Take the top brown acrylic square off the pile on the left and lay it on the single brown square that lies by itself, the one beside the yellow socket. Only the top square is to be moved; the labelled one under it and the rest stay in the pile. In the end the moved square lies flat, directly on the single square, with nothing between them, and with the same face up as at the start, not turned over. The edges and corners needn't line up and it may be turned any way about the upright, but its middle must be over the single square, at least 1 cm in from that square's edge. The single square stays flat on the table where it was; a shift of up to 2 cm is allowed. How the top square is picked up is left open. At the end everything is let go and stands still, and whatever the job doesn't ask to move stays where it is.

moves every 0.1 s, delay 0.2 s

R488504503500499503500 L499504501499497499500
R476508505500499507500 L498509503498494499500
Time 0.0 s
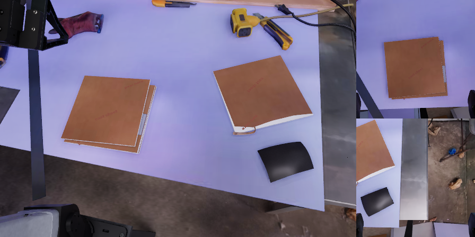C563 R583562291510587547598500480098 L437563323510587548597501478098

R464511508500499510500 L497513505498491498489
R459509510501499512500 L496513507498489498489
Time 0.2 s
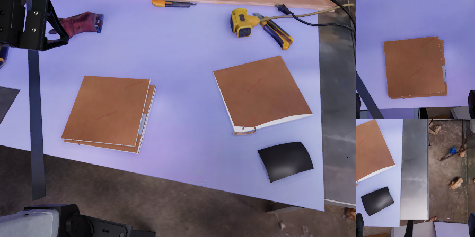C563 R582564291508588546598501481098 L437563322510588547598501478098

R456508510502500513500 L496514506498488498494
R468503506503501511500 L497509505499491499500
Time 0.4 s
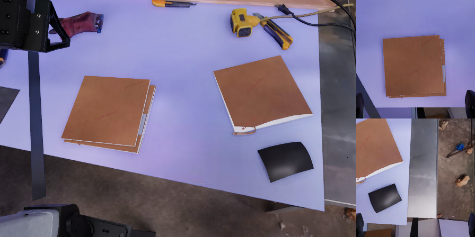C563 R577567293504590544598505483098 L437566323509589545598499482090

R467504505503501512500 L497510505499491499492
R463506507503501513500 L497510506499490498492
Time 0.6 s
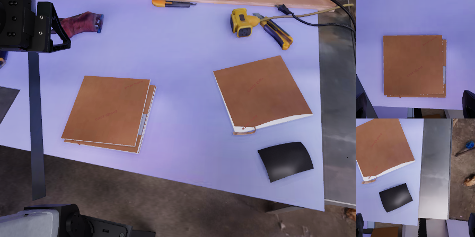C563 R571569294499590544598510484098 L436568324507589544599498487088

R455509508502499514500 L497513506498489498500
R466505505501500512500 L498509506499491499500
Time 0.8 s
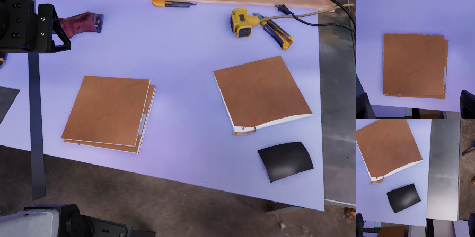C563 R567570295495589545598514483098 L435570324506590544600497491082

R466505504501501512500 L498510506499491499492
R463507507502500513500 L498511507498490499492
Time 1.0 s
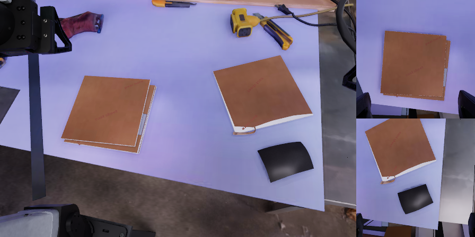C563 R560573297489589544597519485098 L435572324505590543600496496080

R456511507501499515500 L497514507498489498500
R467506503500500512500 L497511506499491499500
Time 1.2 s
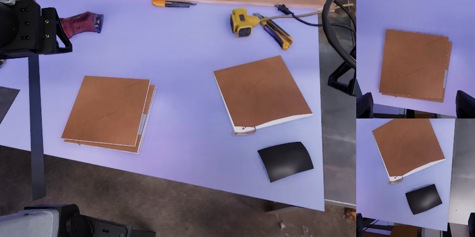C563 R556575298485588545596524485098 L435574325504591542600496500074

R466506502500500512500 L497511505498491499492
R463508506501499513500 L497511506498490499492
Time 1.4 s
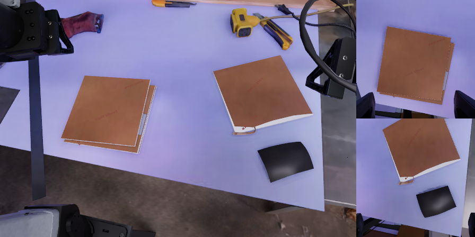C563 R550578300480587544595529486098 L434576326503591540600495505073

R457513505499499515500 L497514508498489498500
R467508502499499512500 L497511506499491499500
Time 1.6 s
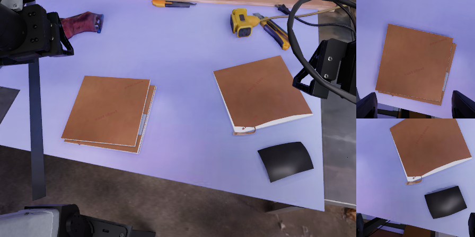C563 R545579301476586545593534486098 L434578326502592539599494509067

R467509502498499512500 L497510506499491499492
R463512505499499513500 L497511506499490499492
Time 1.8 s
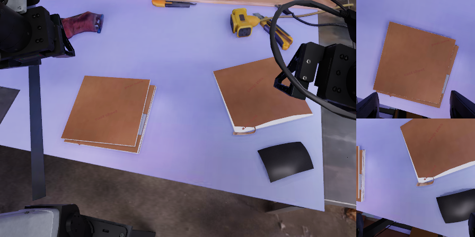C563 R540582302470584545591539488098 L434580327501593538599493514065

R457517506498498515500 L496514507498488499500
R467514502496499512500 L497511505498491499500
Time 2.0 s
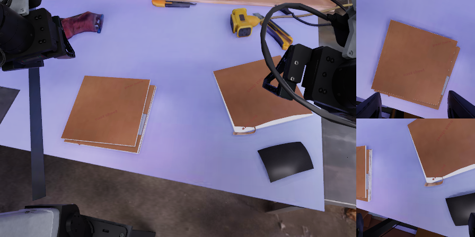C563 R535583304466582546589543488098 L433582327500593537598493518059

R468514501495499512500 L497511506499490499492
R464514504497498513500 L497512507499490499492
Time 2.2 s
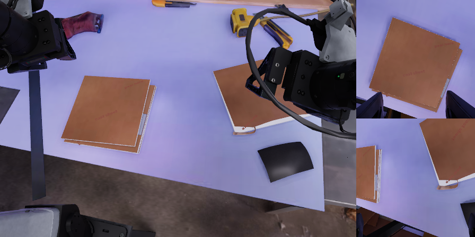C563 R529586305460580545587549490098 L433584328499594535597492523058

R457518504497497514500 L496515507498489499500
R468516500496498511500 L496511505498491500500
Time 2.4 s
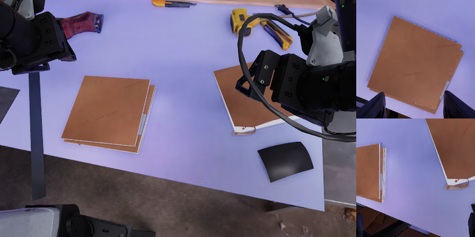C563 R525588306456578545584553490098 L433586328499594534596492527052

R468515499495498511500 L496511505498490499492
R465515503497498512500 L496511506499489499492
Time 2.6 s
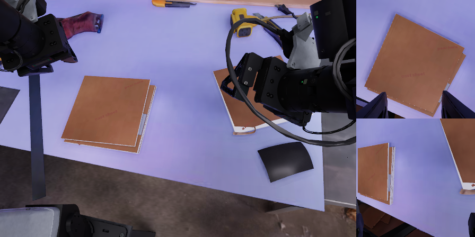C563 R519592308451575544581558491098 L432588329498595532595491531050

R458520503496497514500 L495515507498488499500
R470517499495498510500 L495512506498491500500
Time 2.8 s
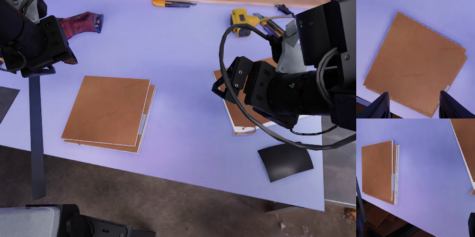C563 R515594309447573544578562491098 L432590329497595531593491535044

R470517498494498511500 L495511506498490500494
R466515502497498512500 L495512507499489499494
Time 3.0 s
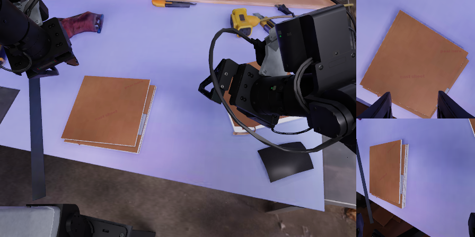C563 R509598310443570543574566492098 L432592330497596529591491540043

R459521502496497513500 L494515507498488499500
R470520497494497509500 L495512505498490500500
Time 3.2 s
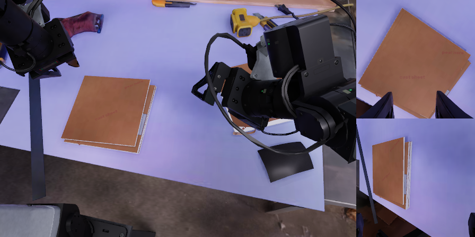C563 R505600312439566543571570492098 L432594331496596528590491543038

R471519497494497510500 L495512505498490500500
R467517500496497512500 L494512506499489500500
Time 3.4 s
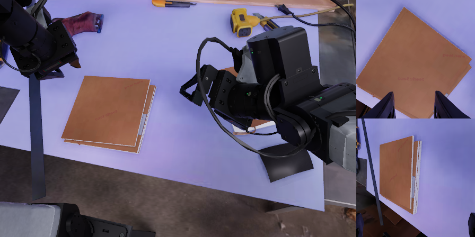C563 R500604313435563542567574493098 L431596331496597526588491548037

R461522500496496513500 L494515507498488499500
R471521496494497509500 L494512505498490500500
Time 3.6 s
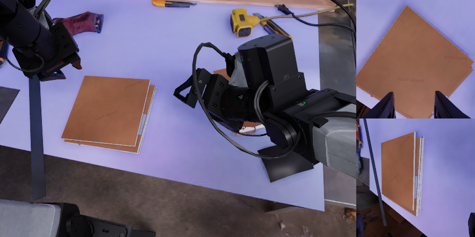C563 R496606314431559542563578493098 L431598332495597525586491551037

R472521496494497509500 L493512505498490500500
R468518500496497511500 L492513506499489500500
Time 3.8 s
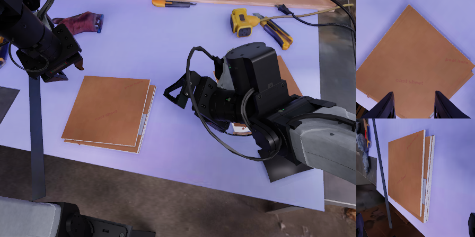C563 R490610315427555541558581494098 L431600333495597523583491555037

R464523500495496511500 L492515506498488499500
R472522496494496508500 L493513504498489500500
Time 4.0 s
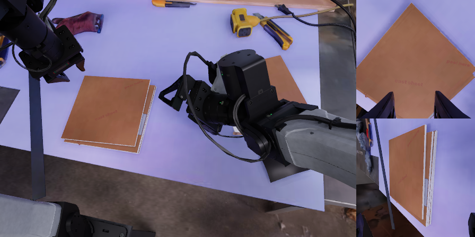C563 R486612316424551541554584494098 L431602333495598522581491558037

R475516497495496508500 L494510504499490500500
R476508500498497509500 L494509505499491500500
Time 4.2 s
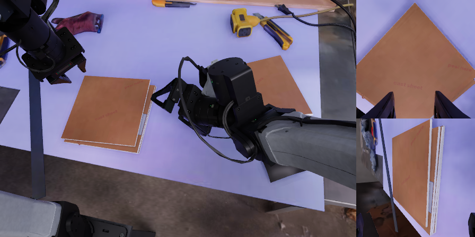C563 R481617317421548539550586493098 L430604334495598520578492562037

R476508500498497508500 L494509505499492500500
R478506499497497506500 L493508505499493500500
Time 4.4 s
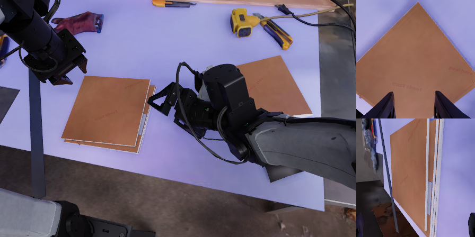C563 R479620317419546538547588493098 L430605334495598519576492565037

R480501501499497506500 L494506504500494500500
R481495503501497507500 L494505504500495501500
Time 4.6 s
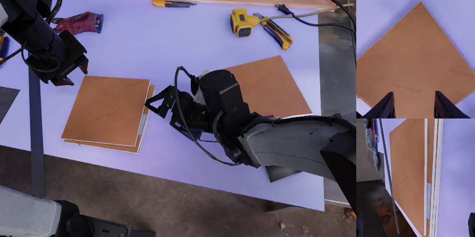C563 R476623317418544537544589491098 L430607334495598517574492567037

R481493505501497506500 L495505504500495501500
R481494504501497506500 L495505503500495501500
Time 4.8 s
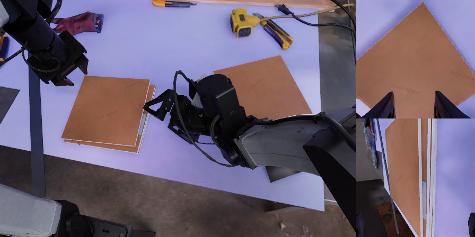C563 R475626317417544536543590490098 L430607334494598517572492569037

R481493504502497506500 L495505503500495501500
R482495503501497505500 L495505503500495501500
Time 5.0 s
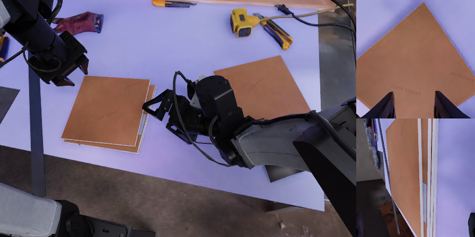C563 R474626317417542536542590490098 L430608335494599516571493570037

R485495502501497504500 L495504503500496501500
R487495501501497503500 L495504503500497501500
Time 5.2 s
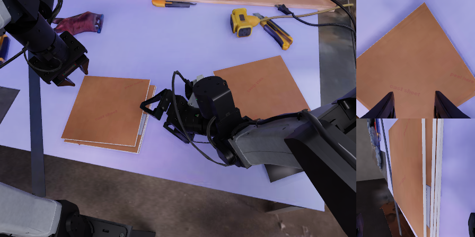C563 R472626318416540536540591491098 L430608335494599516570492571037

R489495500501497503500 L495503502
R490495500501498502500 L495502502
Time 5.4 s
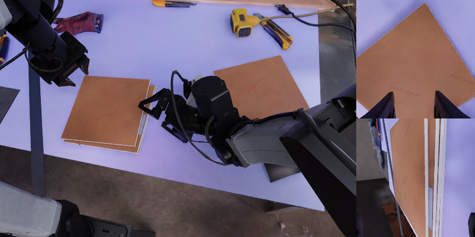C563 R471626318415539535539592491098 L430609335494599516570492571037

R490495500501498502500 L495502502
R490495500501498502500 L495502502
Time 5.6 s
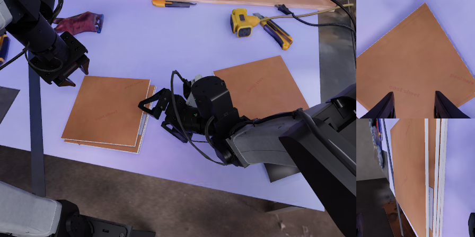C563 R471626318415539535538592491098 L430609335494599516570492571037

R492496501 L496502502
R495496501 L497502501
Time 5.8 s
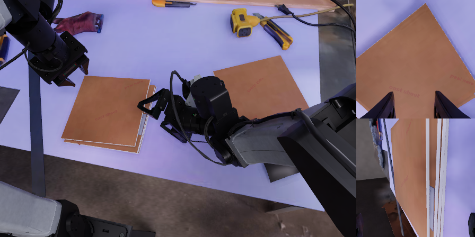C563 R470626318415539535538592491098 L429609335494599516569492572037

R497496501
R498496501
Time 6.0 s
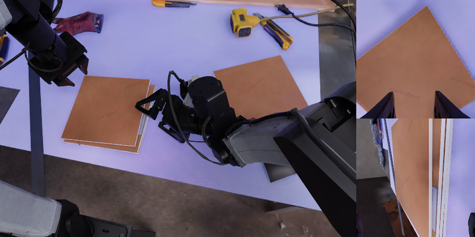C563 R469626318414538534538592491098 L429609335494599516569493572037

R499497501
R499498501
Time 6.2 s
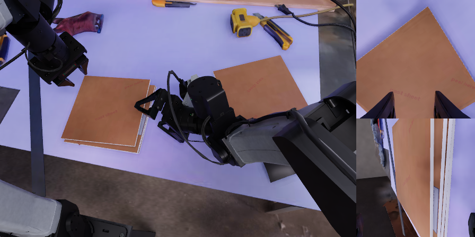C563 R469626318414538534537592491098 L428609336493599516568493573037

hold
hold
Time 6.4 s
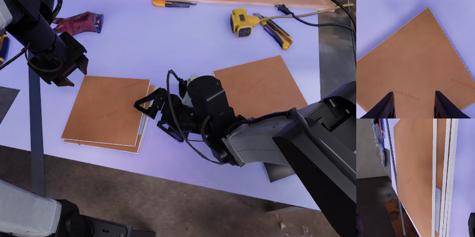C563 R469625318414538534537592492098 L428609336493598516568493573037

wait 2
R499503497500500501500 L492511500
R498506493501500502500 L483523500
R498510491 L477532498
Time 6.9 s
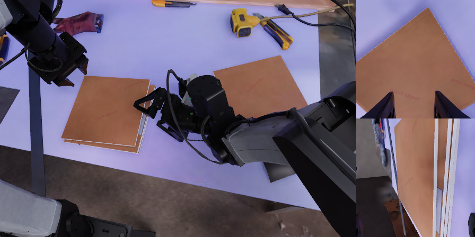C563 R469625319414537534537593493098 L428610336493598517568493573037

R501516489 L477534497498502500500
R504518489496501498500 L483528497498504499500
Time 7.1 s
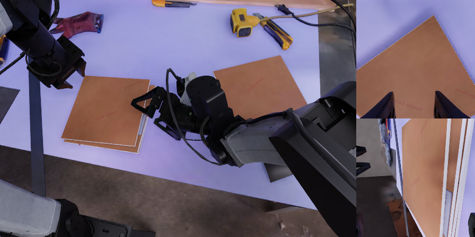C563 R467623319412533535534594496098 L424614336492598517566492575037

R505517491496501498500 L484528497499504499500
R505516493496502498500 L484530499500505499500
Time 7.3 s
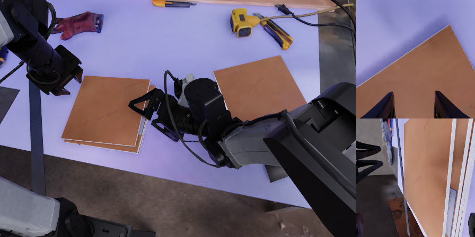C563 R466624318412532534533594497098 L419620336491598516565493576037

R505515494497502497500 L490524498499504498500
R504514494497502497500 L496522498498505498500
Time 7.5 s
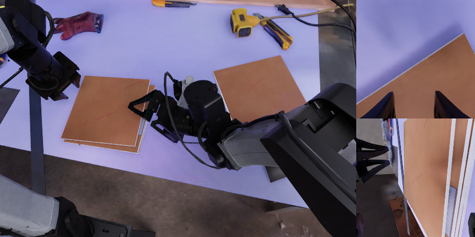C563 R466624317411532534532595496098 L416625336490598517565493576037

R504513495497502497500 L500520501500504498500
R503513496497502497500 L501521501500504498500
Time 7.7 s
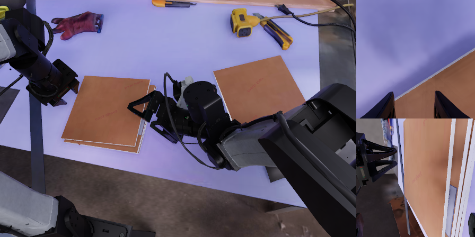C563 R465624317411531534532595496098 L413630336490598516565494576037

R503512497497502497500 L503521498499503497500
R502511498497502497500 L504514499499503497500
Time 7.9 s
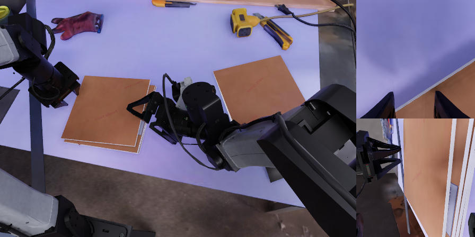C563 R465624316411531533532595496098 L412633336490598517566494575037

R502510500498502497500 L507514496498503497500
R502509501498503498500 L510513494497503497500
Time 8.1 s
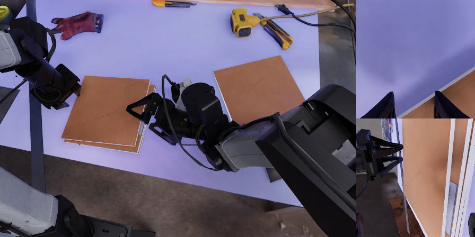C563 R464625316411532533532595496098 L412634337490598518566493575037

R502507502499503498500 L514513492496503497500
R503506502499503498500 L521513491496503497500
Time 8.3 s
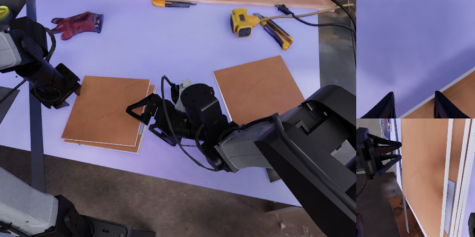C563 R464626315411533532533594495098 L412634338490598519566492574037

R503506502499503498500 L526513489496502497500
R503505502499503498500 L535512488496502496500
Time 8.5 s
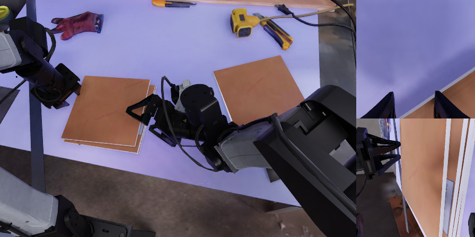C563 R464626315411533532533594495098 L412634338490597520566492574037

R503505502499503498500 L540512487495503495500
R503505502499502498500 L536512486495503494500
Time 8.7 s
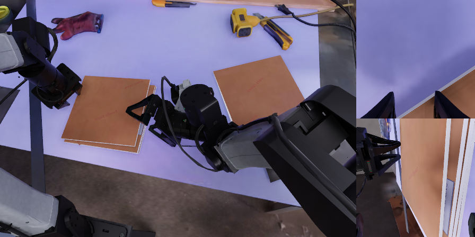C563 R464626315411533532533594495098 L413634338487597521566493575037

R504505502 L534512486495503494500
R503505501 L534511486495503493500
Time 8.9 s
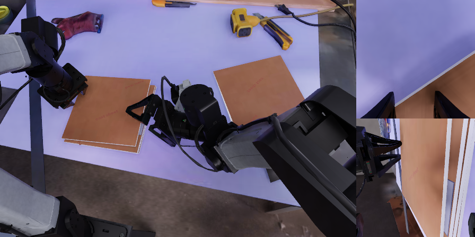C563 R464626315411533533533594494098 L416634338486597521566493575037

R503504501 L535511486495503492500
R503504501 L533511486495503492500
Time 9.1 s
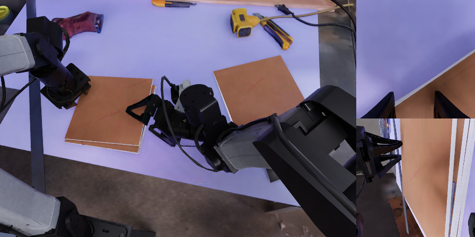C563 R464626315411533533533594494098 L418634337485597521566494575037

R503504501 L529511487495503492500
R503504501 L528511487495503492500
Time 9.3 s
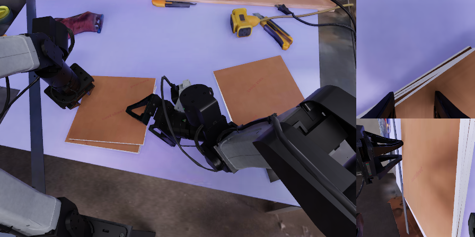C563 R464626316411533533533594494098 L420634337485597521566494575037

R503504501 L529510487495504492500
R503503501 L531510487495504491500
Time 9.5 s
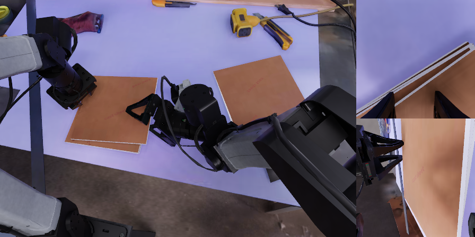C563 R464626316411533533533594494098 L421634337485596521566494575037

R503503501 L532510487495504491500
R503502500 L529510487495504491500
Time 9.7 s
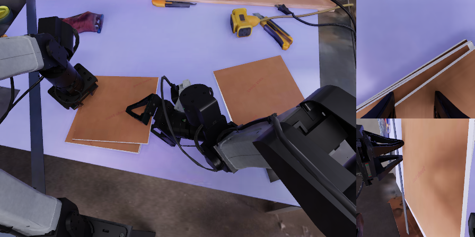C563 R464626316411533533533594494098 L422634337484596521565494575037

R502502500 L526510487495504491500
R502502499 L524510487495504491500
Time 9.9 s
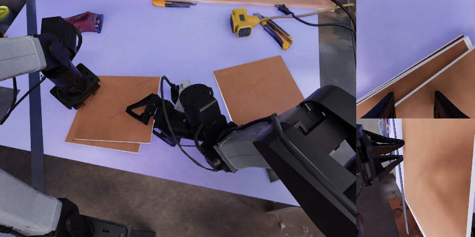C563 R464626316412533533533594494098 L423634337485596522565494575037

R502502499 L523510487495504492500
R502502499 L523510487495504492500
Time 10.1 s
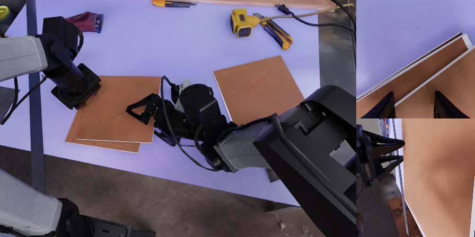C563 R464626316412533533533594494098 L424634337485596522565493575037

R501502498 L523510487495504492500
R501502498 L522510488495504492500
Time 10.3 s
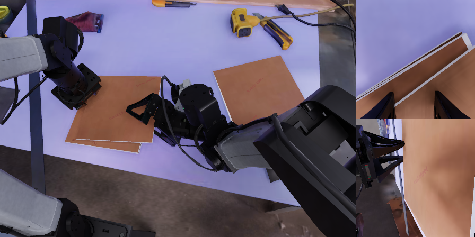C563 R464626316412533533533594494098 L424634337485596522565493575037

R501502498 L522510488495504492500
R501502498 L522510488495504492500
R501502498 L522510488495504492500
R501502498 L522510488495504492500
R501502498 L522510488495504492500
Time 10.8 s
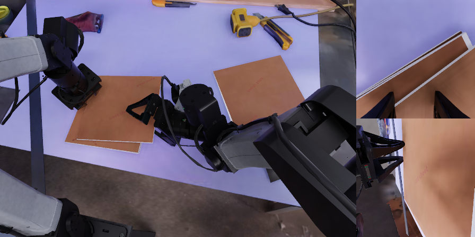C563 R464626316412533534533594494098 L424634337485596522565493575037

R501502498 L522510488495504492500
R500502498 L522510488495504492500
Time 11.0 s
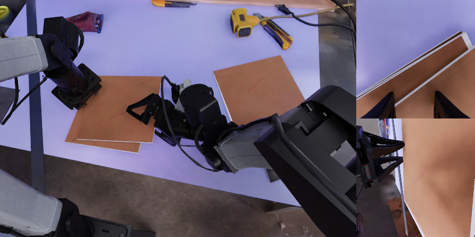C563 R464626316412534534534594494098 L424634337485596522565493576037

R500502498 L522510488495504492500
R500500500500500500500 L500500500500500500500
hold
L501501498
L504501498
R500501499 L504504496497503497500
R499502499 L505508493495504494500
R499504499 L506510491494505493500
R500504499 L507513489493506492500
R500505500 L510512489493506494500
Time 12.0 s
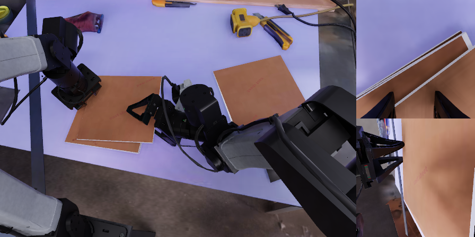C563 R464626316412534534534594494098 L424634337486597522565492575037

R500505500 L513512489493505495500
R500505500 L517511488493505496500
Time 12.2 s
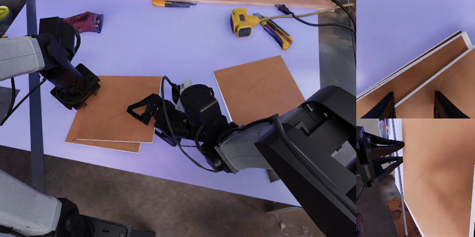C563 R464626316412533534534594495098 L424634337489597522566491575037

R500504500 L519511488494504496500
R500504500 L522510487494504496500
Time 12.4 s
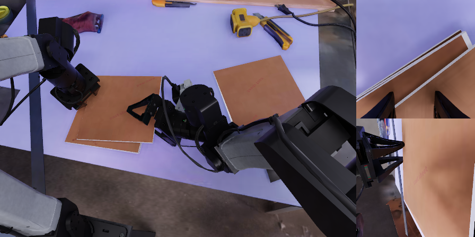C563 R464626316412533534534594495098 L424634337489597522566491575037

R500504500 L526510486494504496500
R500504500 L528509486494504495500
R500504500 L529509486494504493500
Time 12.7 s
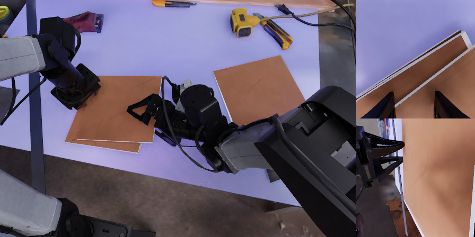C563 R464626316412533534534594495098 L425634337488597522566492575037

R500503500 L526509486494503493500
R500503500 L524508486494503493500
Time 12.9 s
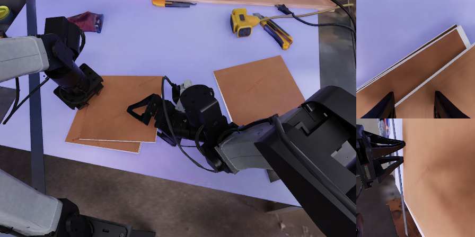C563 R465626316412533534534594495098 L426634337487597522567492574037

R500503500 L523507487495503493500
R501503499 L521507487495504493500
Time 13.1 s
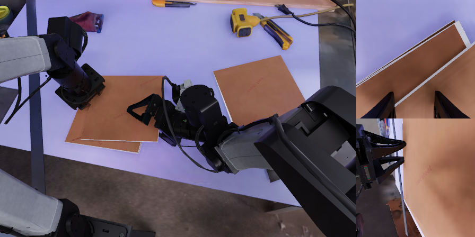C563 R465626316412533534534594495098 L427634336487597521566493574037

R502501499499500500483 L517503488495504493500
R504500499499500500483 L514499488494504493500
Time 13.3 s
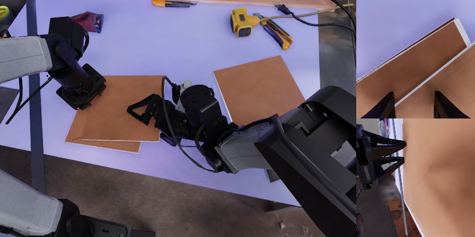C563 R465626316412533534534594495098 L428634336487597521566493575037

R503495499499499501478 L509492490494504493500
R502490499500498502486 L503486494496504494500
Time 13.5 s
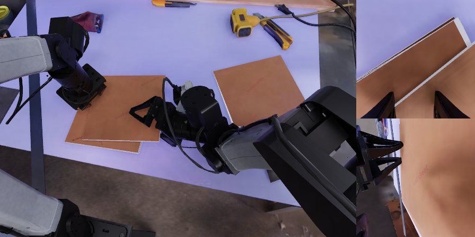C563 R465627316413535535535594494085 L428634336487597520566493575037

R501486499501498504479 L499479500499504495500
R501482500502497505485 L494472506502504497500
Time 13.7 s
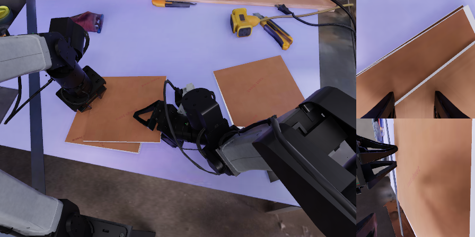C563 R466629315414537535536593492070 L428634333489598515566496575037

R500477502503497508479 L492463511506508498512
R498473503504497510485 L491458512508511499512
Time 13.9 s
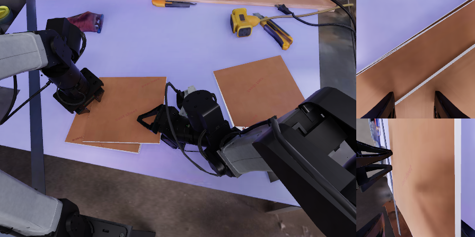C563 R467631314414538534537592490056 L427633331491599511566498575037

R497469505505497511478 L490452510510516500515
R495466504505497512485 L490449509511520501509
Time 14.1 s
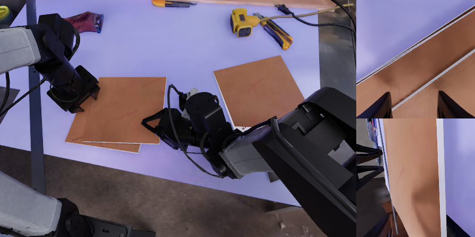C563 R469633314415539535537592489042 L425630331491599511568498574045

R494464504505496513479 L490446507511524502513
R493462504505496514486 L490445506512527502509
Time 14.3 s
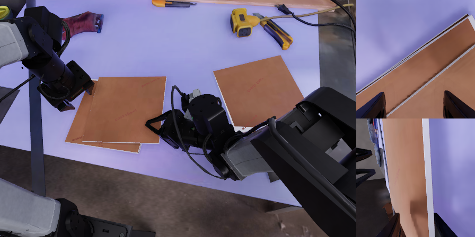C563 R469633314414537536536593490027 L422625331491599514572497570055

R492461504505495514485 L490445505513529503513
R494465502503496513489 L490445503513531503509
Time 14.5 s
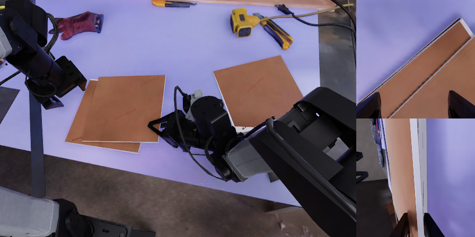C563 R470632314413534537533594491013 L419619330491598517578496562064

R495471501500496511493 L492446503512531503513
R497475501499497509495 L494450504512530503509
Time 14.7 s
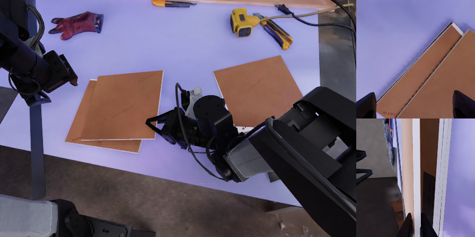C563 R469628314411527537527596496007 L416613330492597522585495553072

R497477501500497508500 L499459505511525502500
R498474501500498509500 L501464504510522502509
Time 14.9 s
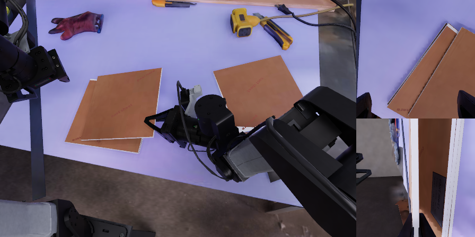C563 R468626314410524536524597496005 L413607330494596526591495542081

R497472502501498509496 L502466503509519501509
R497471503501497509496 L501467503509517501500
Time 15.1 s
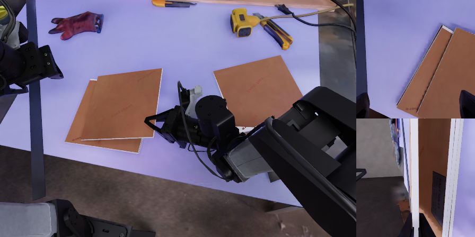C563 R469626314410523536523597495005 L412603330495596529595495532085

R496470503502497509496 L502468504509515501500
R497470503502497509496 L504471504509512501500
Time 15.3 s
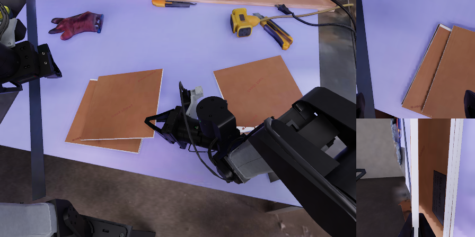C563 R469626314410522537522597495005 L411601330497595530597495525091

R497471503502497508496 L505472503508510500508
R497471503502497508496 L504472503508510500508
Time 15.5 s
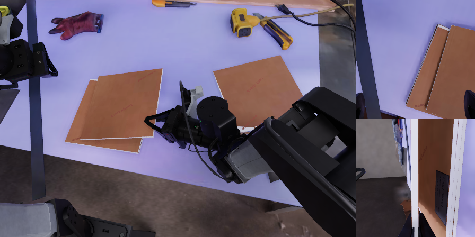C563 R469625314409521537521598494005 L410599330498595532598495520091

R497470503503497509496 L503471503509509500500
R497469503503497509496 L503472503509510500500
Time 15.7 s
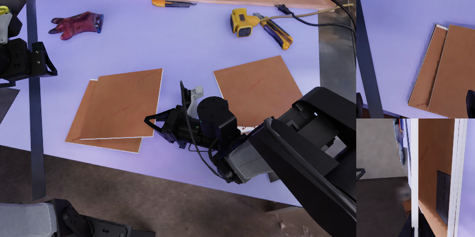C563 R469625314409521537520598494005 L410597330499595532598495517096

R496469503503497508496 L505475503508508500500
R496468503504497508496 L506477503508507500500
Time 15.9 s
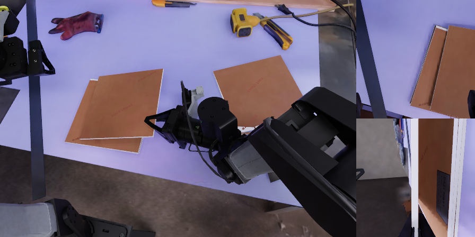C563 R469625314409520537519598493005 L409596330500594533599495514098

R496468503504496508496 L507478503507505500500
R496469503504496507496 L506479503507504500500
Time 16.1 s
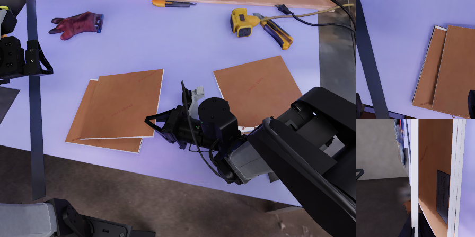C563 R469625314409520537519598493005 L409595330500594534599496512098

R495469503504496507496 L506479503507504499500
R495468503505496507496 L506479503507504499500
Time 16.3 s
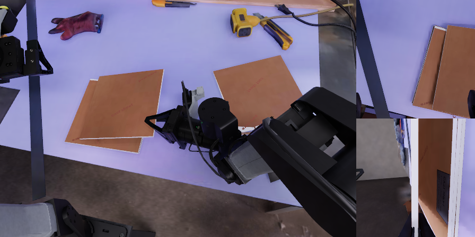C563 R469625314409520537519598493005 L409595330500594534599496511098

R495469503505497507496 L505483503506503500500
R494470503505497506496 L504490502503502500500
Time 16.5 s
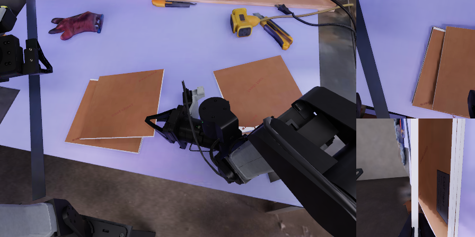C563 R469625314409520537518598492005 L409593330501593536599495510098

R494472502506497506496 L502497501
R494473503507498505496 L502501500
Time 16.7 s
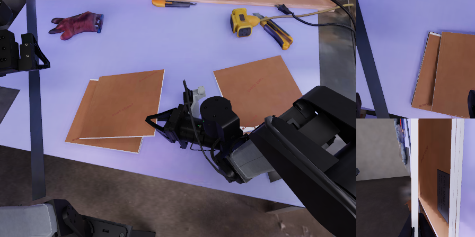C563 R470624314409519536517598490005 L410590330501592540600495508098

R495476505507499504496
R497484505505500502496
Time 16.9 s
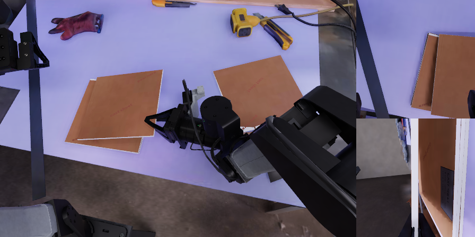C563 R469623314408518534515598491005 L410590330502592540600495508098

R499493503503501501496
hold
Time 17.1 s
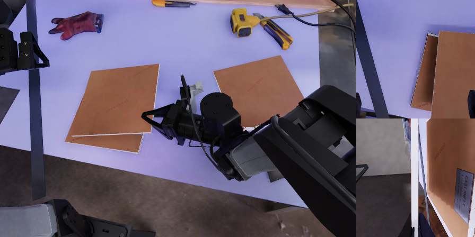C563 R468618314407514534513599494005 L410589330502592540600495508098

R500502500
R501503500
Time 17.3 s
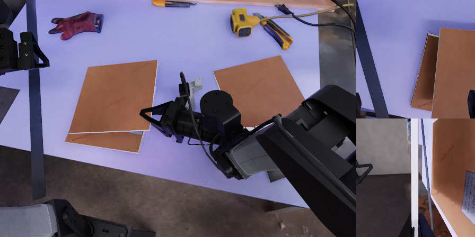C563 R468617315407513534512599496005 L410589330502592540600495508098

R501503501
R501503500
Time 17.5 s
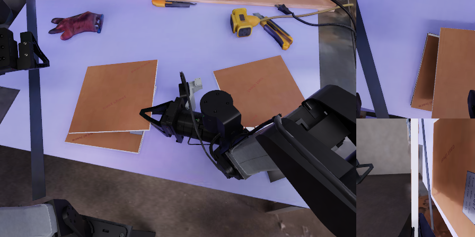C563 R468617315407512534512599496005 L410589330502592540600495508098

R500503500 L499502500
R500503500
R500503500
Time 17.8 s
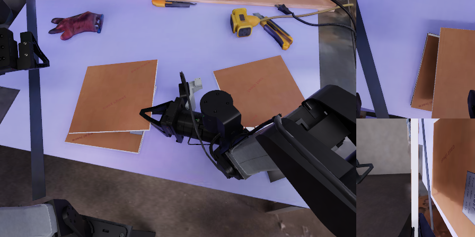C563 R468617315407512534512599496005 L410589330502592540600495508098

R501503500
R501503500
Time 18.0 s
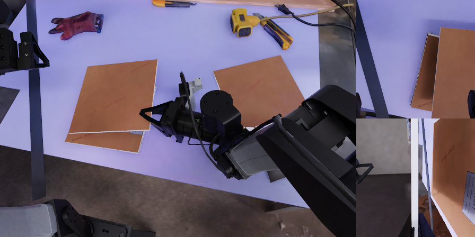C563 R468617315407512534512599497005 L410589330502592540600495508098

R500503500
R500503499
R500503499
R501503500
R501503499
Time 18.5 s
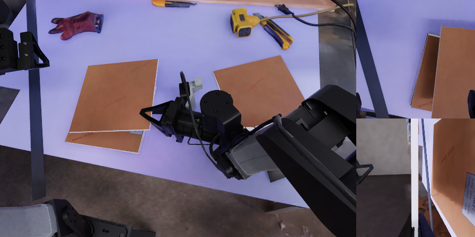C563 R468617315407512535512599497005 L410590330502592540600495508098

R500503499
R500503499
R501503499
R501503499
R507503498499504499496
R514503497498509499496
R523503497497514498496
R527496499498518499496
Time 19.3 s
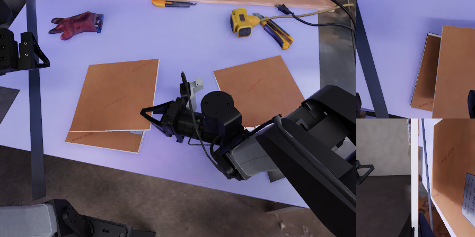C563 R469618315408513537512599496005 L410590330502592540600495508098

R530488501500521501496
R531486501500523502496
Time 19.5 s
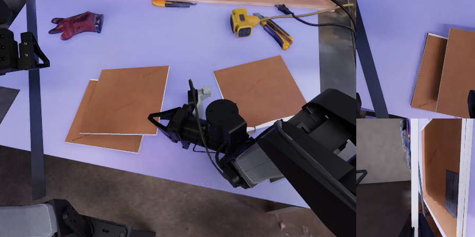C563 R473621313411517542515599493005 L410590330502592540600495508098

R534491500498525501496
R536494499497526501496
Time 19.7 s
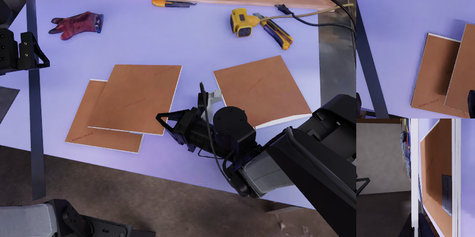C563 R478620313416517552515599492005 L410590330502592540600495508098

R539493499497528502496
R541492500498529502496
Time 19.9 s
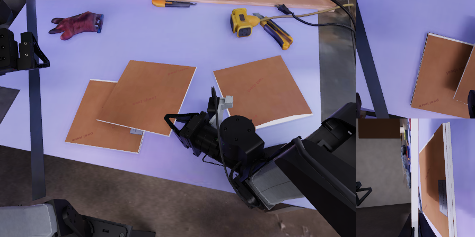C563 R483619312423518561515598490005 L410590330502592540600495508098

R543493500498530502496
R544494500498531502496
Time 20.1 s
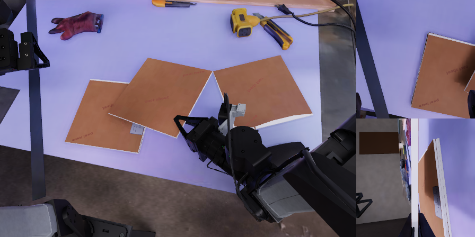C563 R489619311432519570514598487005 L410590330502592540600495508098

R545495500499531502496
R546495499499531503496
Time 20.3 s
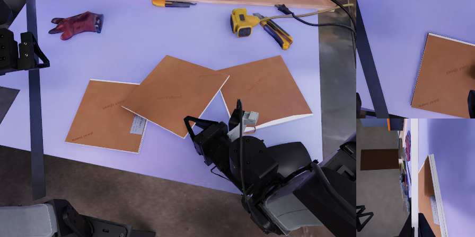C563 R495619310442520579513598484005 L410590330502592540600495508098

R546495498499531502496
R545495498499530502496
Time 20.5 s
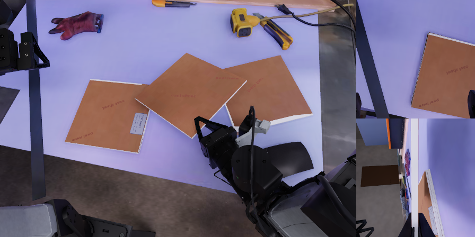C563 R501619310454521586511598482005 L410590330502592540600495508098

R543496497500528502496
R542498496500527501496
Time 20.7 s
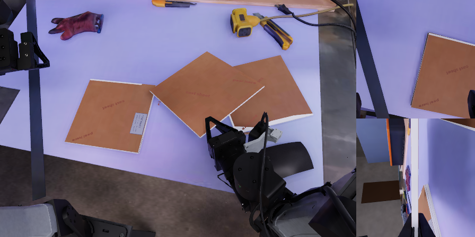C563 R507618309466521592509598481005 L410590330502592540600495508098

R539501495499525500496
R536500495500523500496
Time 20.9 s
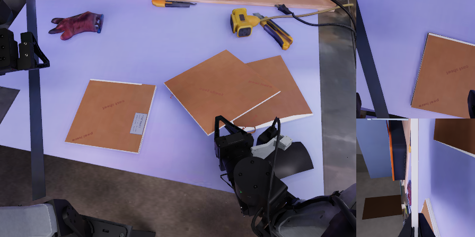C563 R512618309478521595506598480005 L410590330502592540600495508098

R532500495500520500496
R528501494500518499496
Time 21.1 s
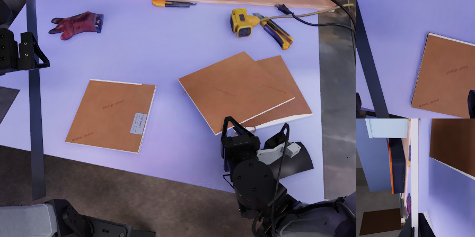C563 R517618308489521597505598479005 L410590330502592540600495508098

R522501494500514499496
R517501494500511498496
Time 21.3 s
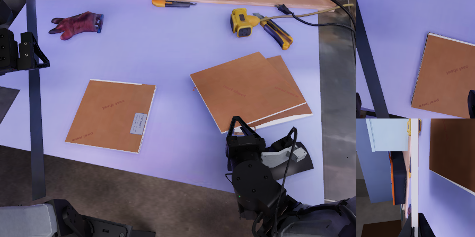C563 R521618308498521598504598479005 L410590330502592540600495508098

R512505496496508498496
R508507497493506497496
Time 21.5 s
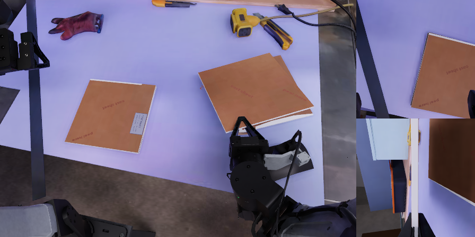C563 R524618308504521598504598479005 L410590330502592540600495508098

R504505501492504500496
R500499505493503503496
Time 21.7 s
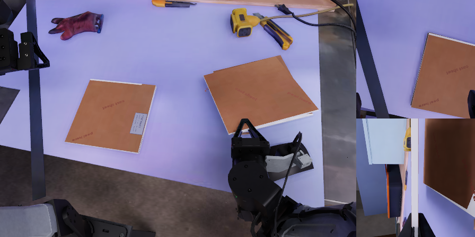C563 R525620307508525596508596474005 L410590330502592540600495508098

R497494508495503505496
R497495507495502504496
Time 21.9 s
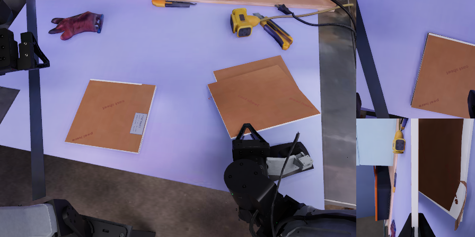C563 R526622306510531595511594468005 L410590330502592540600495508098

R497499507493501503516
R498503507491501501516
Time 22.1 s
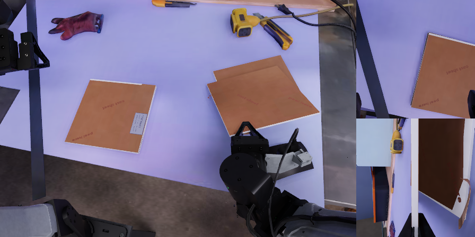C563 R526621307511534593509593465005 L410590330502592540600495508098

R497508507488501501531
R495508509488501502520
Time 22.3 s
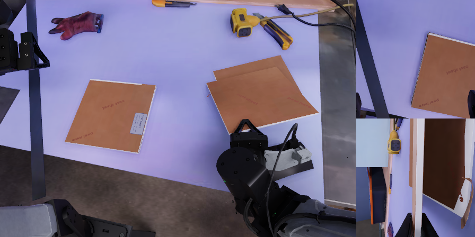C563 R526622308511538592510591461014 L410590330502592540600495508098

R494508510488501503528
R494510510487501503520
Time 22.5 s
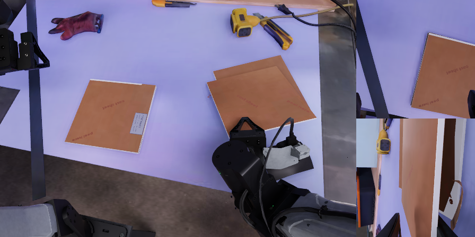C563 R526624308513545588513587453035 L410590330502592540600495508098

R494512509487501502529
R495514508487502502520
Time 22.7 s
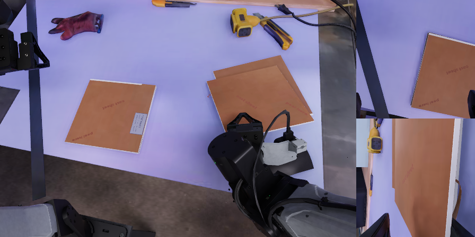C563 R525625309513551585514584447054 L410590330502592540600495508098

R496515506489502501529
R497513505491502502520
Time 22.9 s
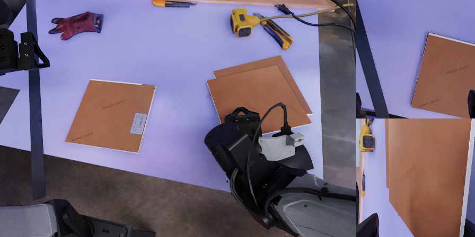C563 R524626311513557581514580441074 L410590330502592540600495508098

R499509500494502502509
R502508495496502501500
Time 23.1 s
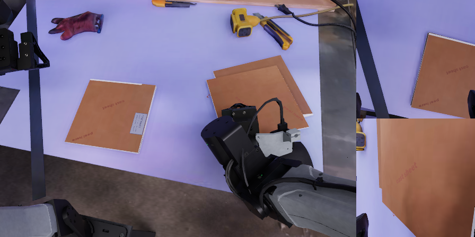C563 R524628312513561578514577437093 L410590330502592540600495508098

R504507488497502500500
R505506482497502500500
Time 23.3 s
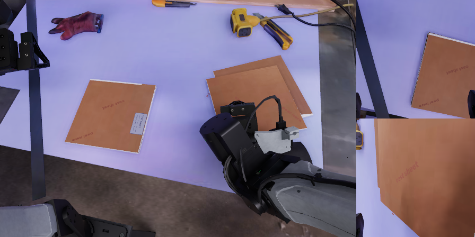C563 R523628312513562577513576436097 L410590330502592540600495508098

R508504477497502500500
R509503474497502500500
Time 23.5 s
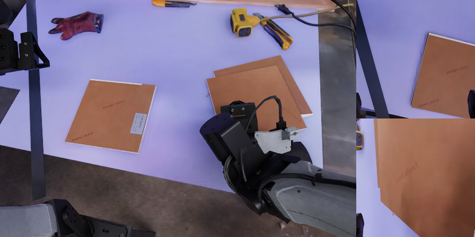C563 R523628312513563577512576436098 L410590330502592540600495508098

R510492475498502499500
R511485475498503498500
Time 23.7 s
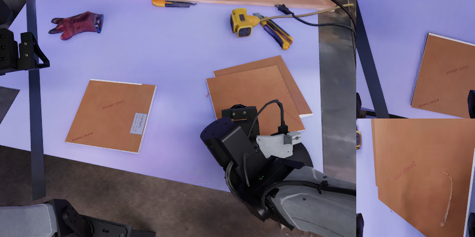C563 R523627309512563577512576436098 L410590330502592540600495508098

R510469477499503499500
R509457479500504499500
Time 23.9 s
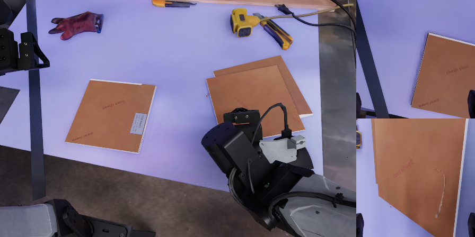C563 R524625305512564576513575435098 L410590330502592540600495508098

R505450486502504501500
R500447492504504503500
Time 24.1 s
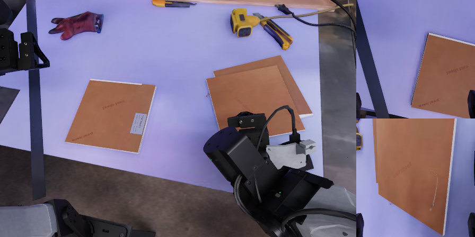C563 R526621300513566574515572433098 L410590330502592540600495508098

R500467495502504502500
R500485498501504501500
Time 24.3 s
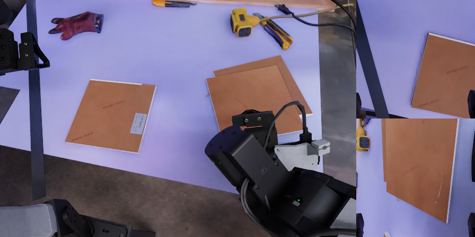C563 R527612298513566574514573433098 L410590330502592540600495508098

R501498498499504500500
R501500497499503499500
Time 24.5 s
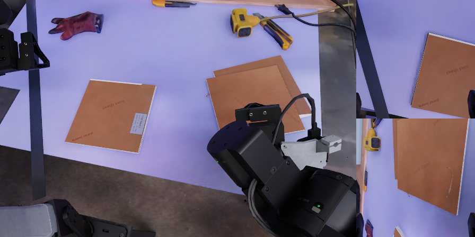C563 R527606298511564576513575435098 L410590330502592540600495508098

R500499499500503500500
hold
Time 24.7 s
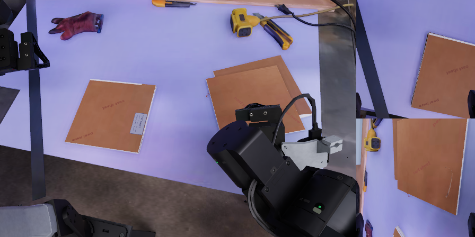C563 R527606297512564576513574435098 L410590330502592540600495508098

hold
R500502500
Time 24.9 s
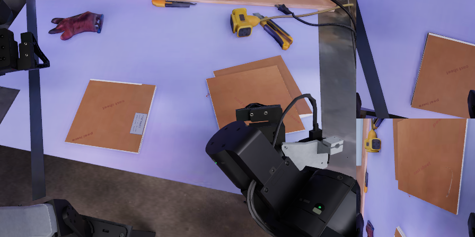C563 R527606297513564576512575435098 L410590330502592540600495508098

R500502499
hold
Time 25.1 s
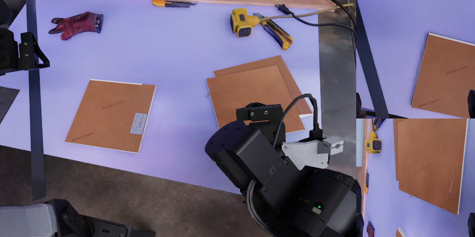C563 R527606297513564576512575435098 L410590330502592540600495508098

hold
hold
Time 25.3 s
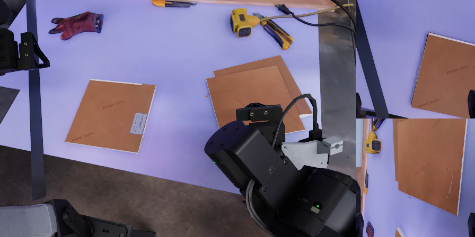C563 R527606297513564576512575435098 L410590330502592540600495508098

hold
hold
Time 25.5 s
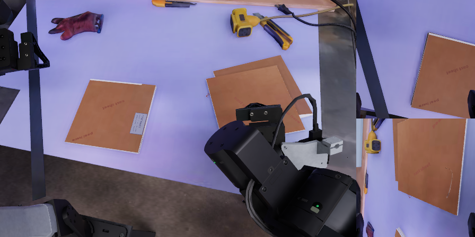C563 R527606297513564576512575435098 L410590330502592540600495508098

hold
hold
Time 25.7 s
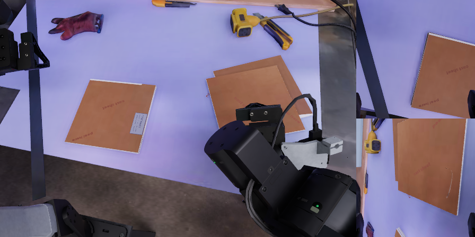C563 R527606297513564576512575435098 L410590330502592540600495508098

hold
hold
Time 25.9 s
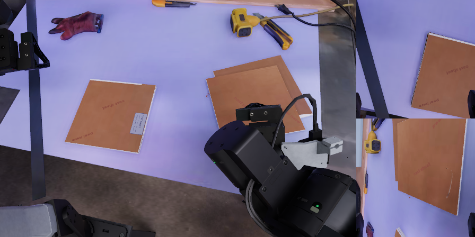C563 R527606297513564576512575435098 L410590330502592540600495508098

hold
hold
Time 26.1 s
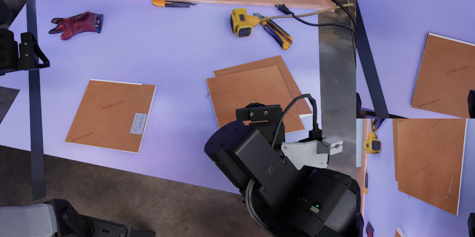C563 R527606297513564576512575435098 L410590330502592540600495508098

hold
hold
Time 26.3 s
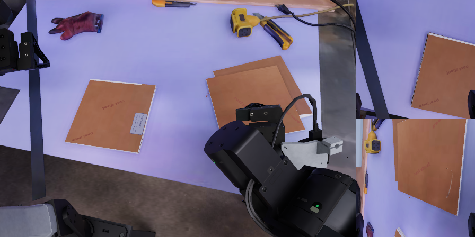C563 R527606297513564576512575435098 L410590330502592540600495508098

done
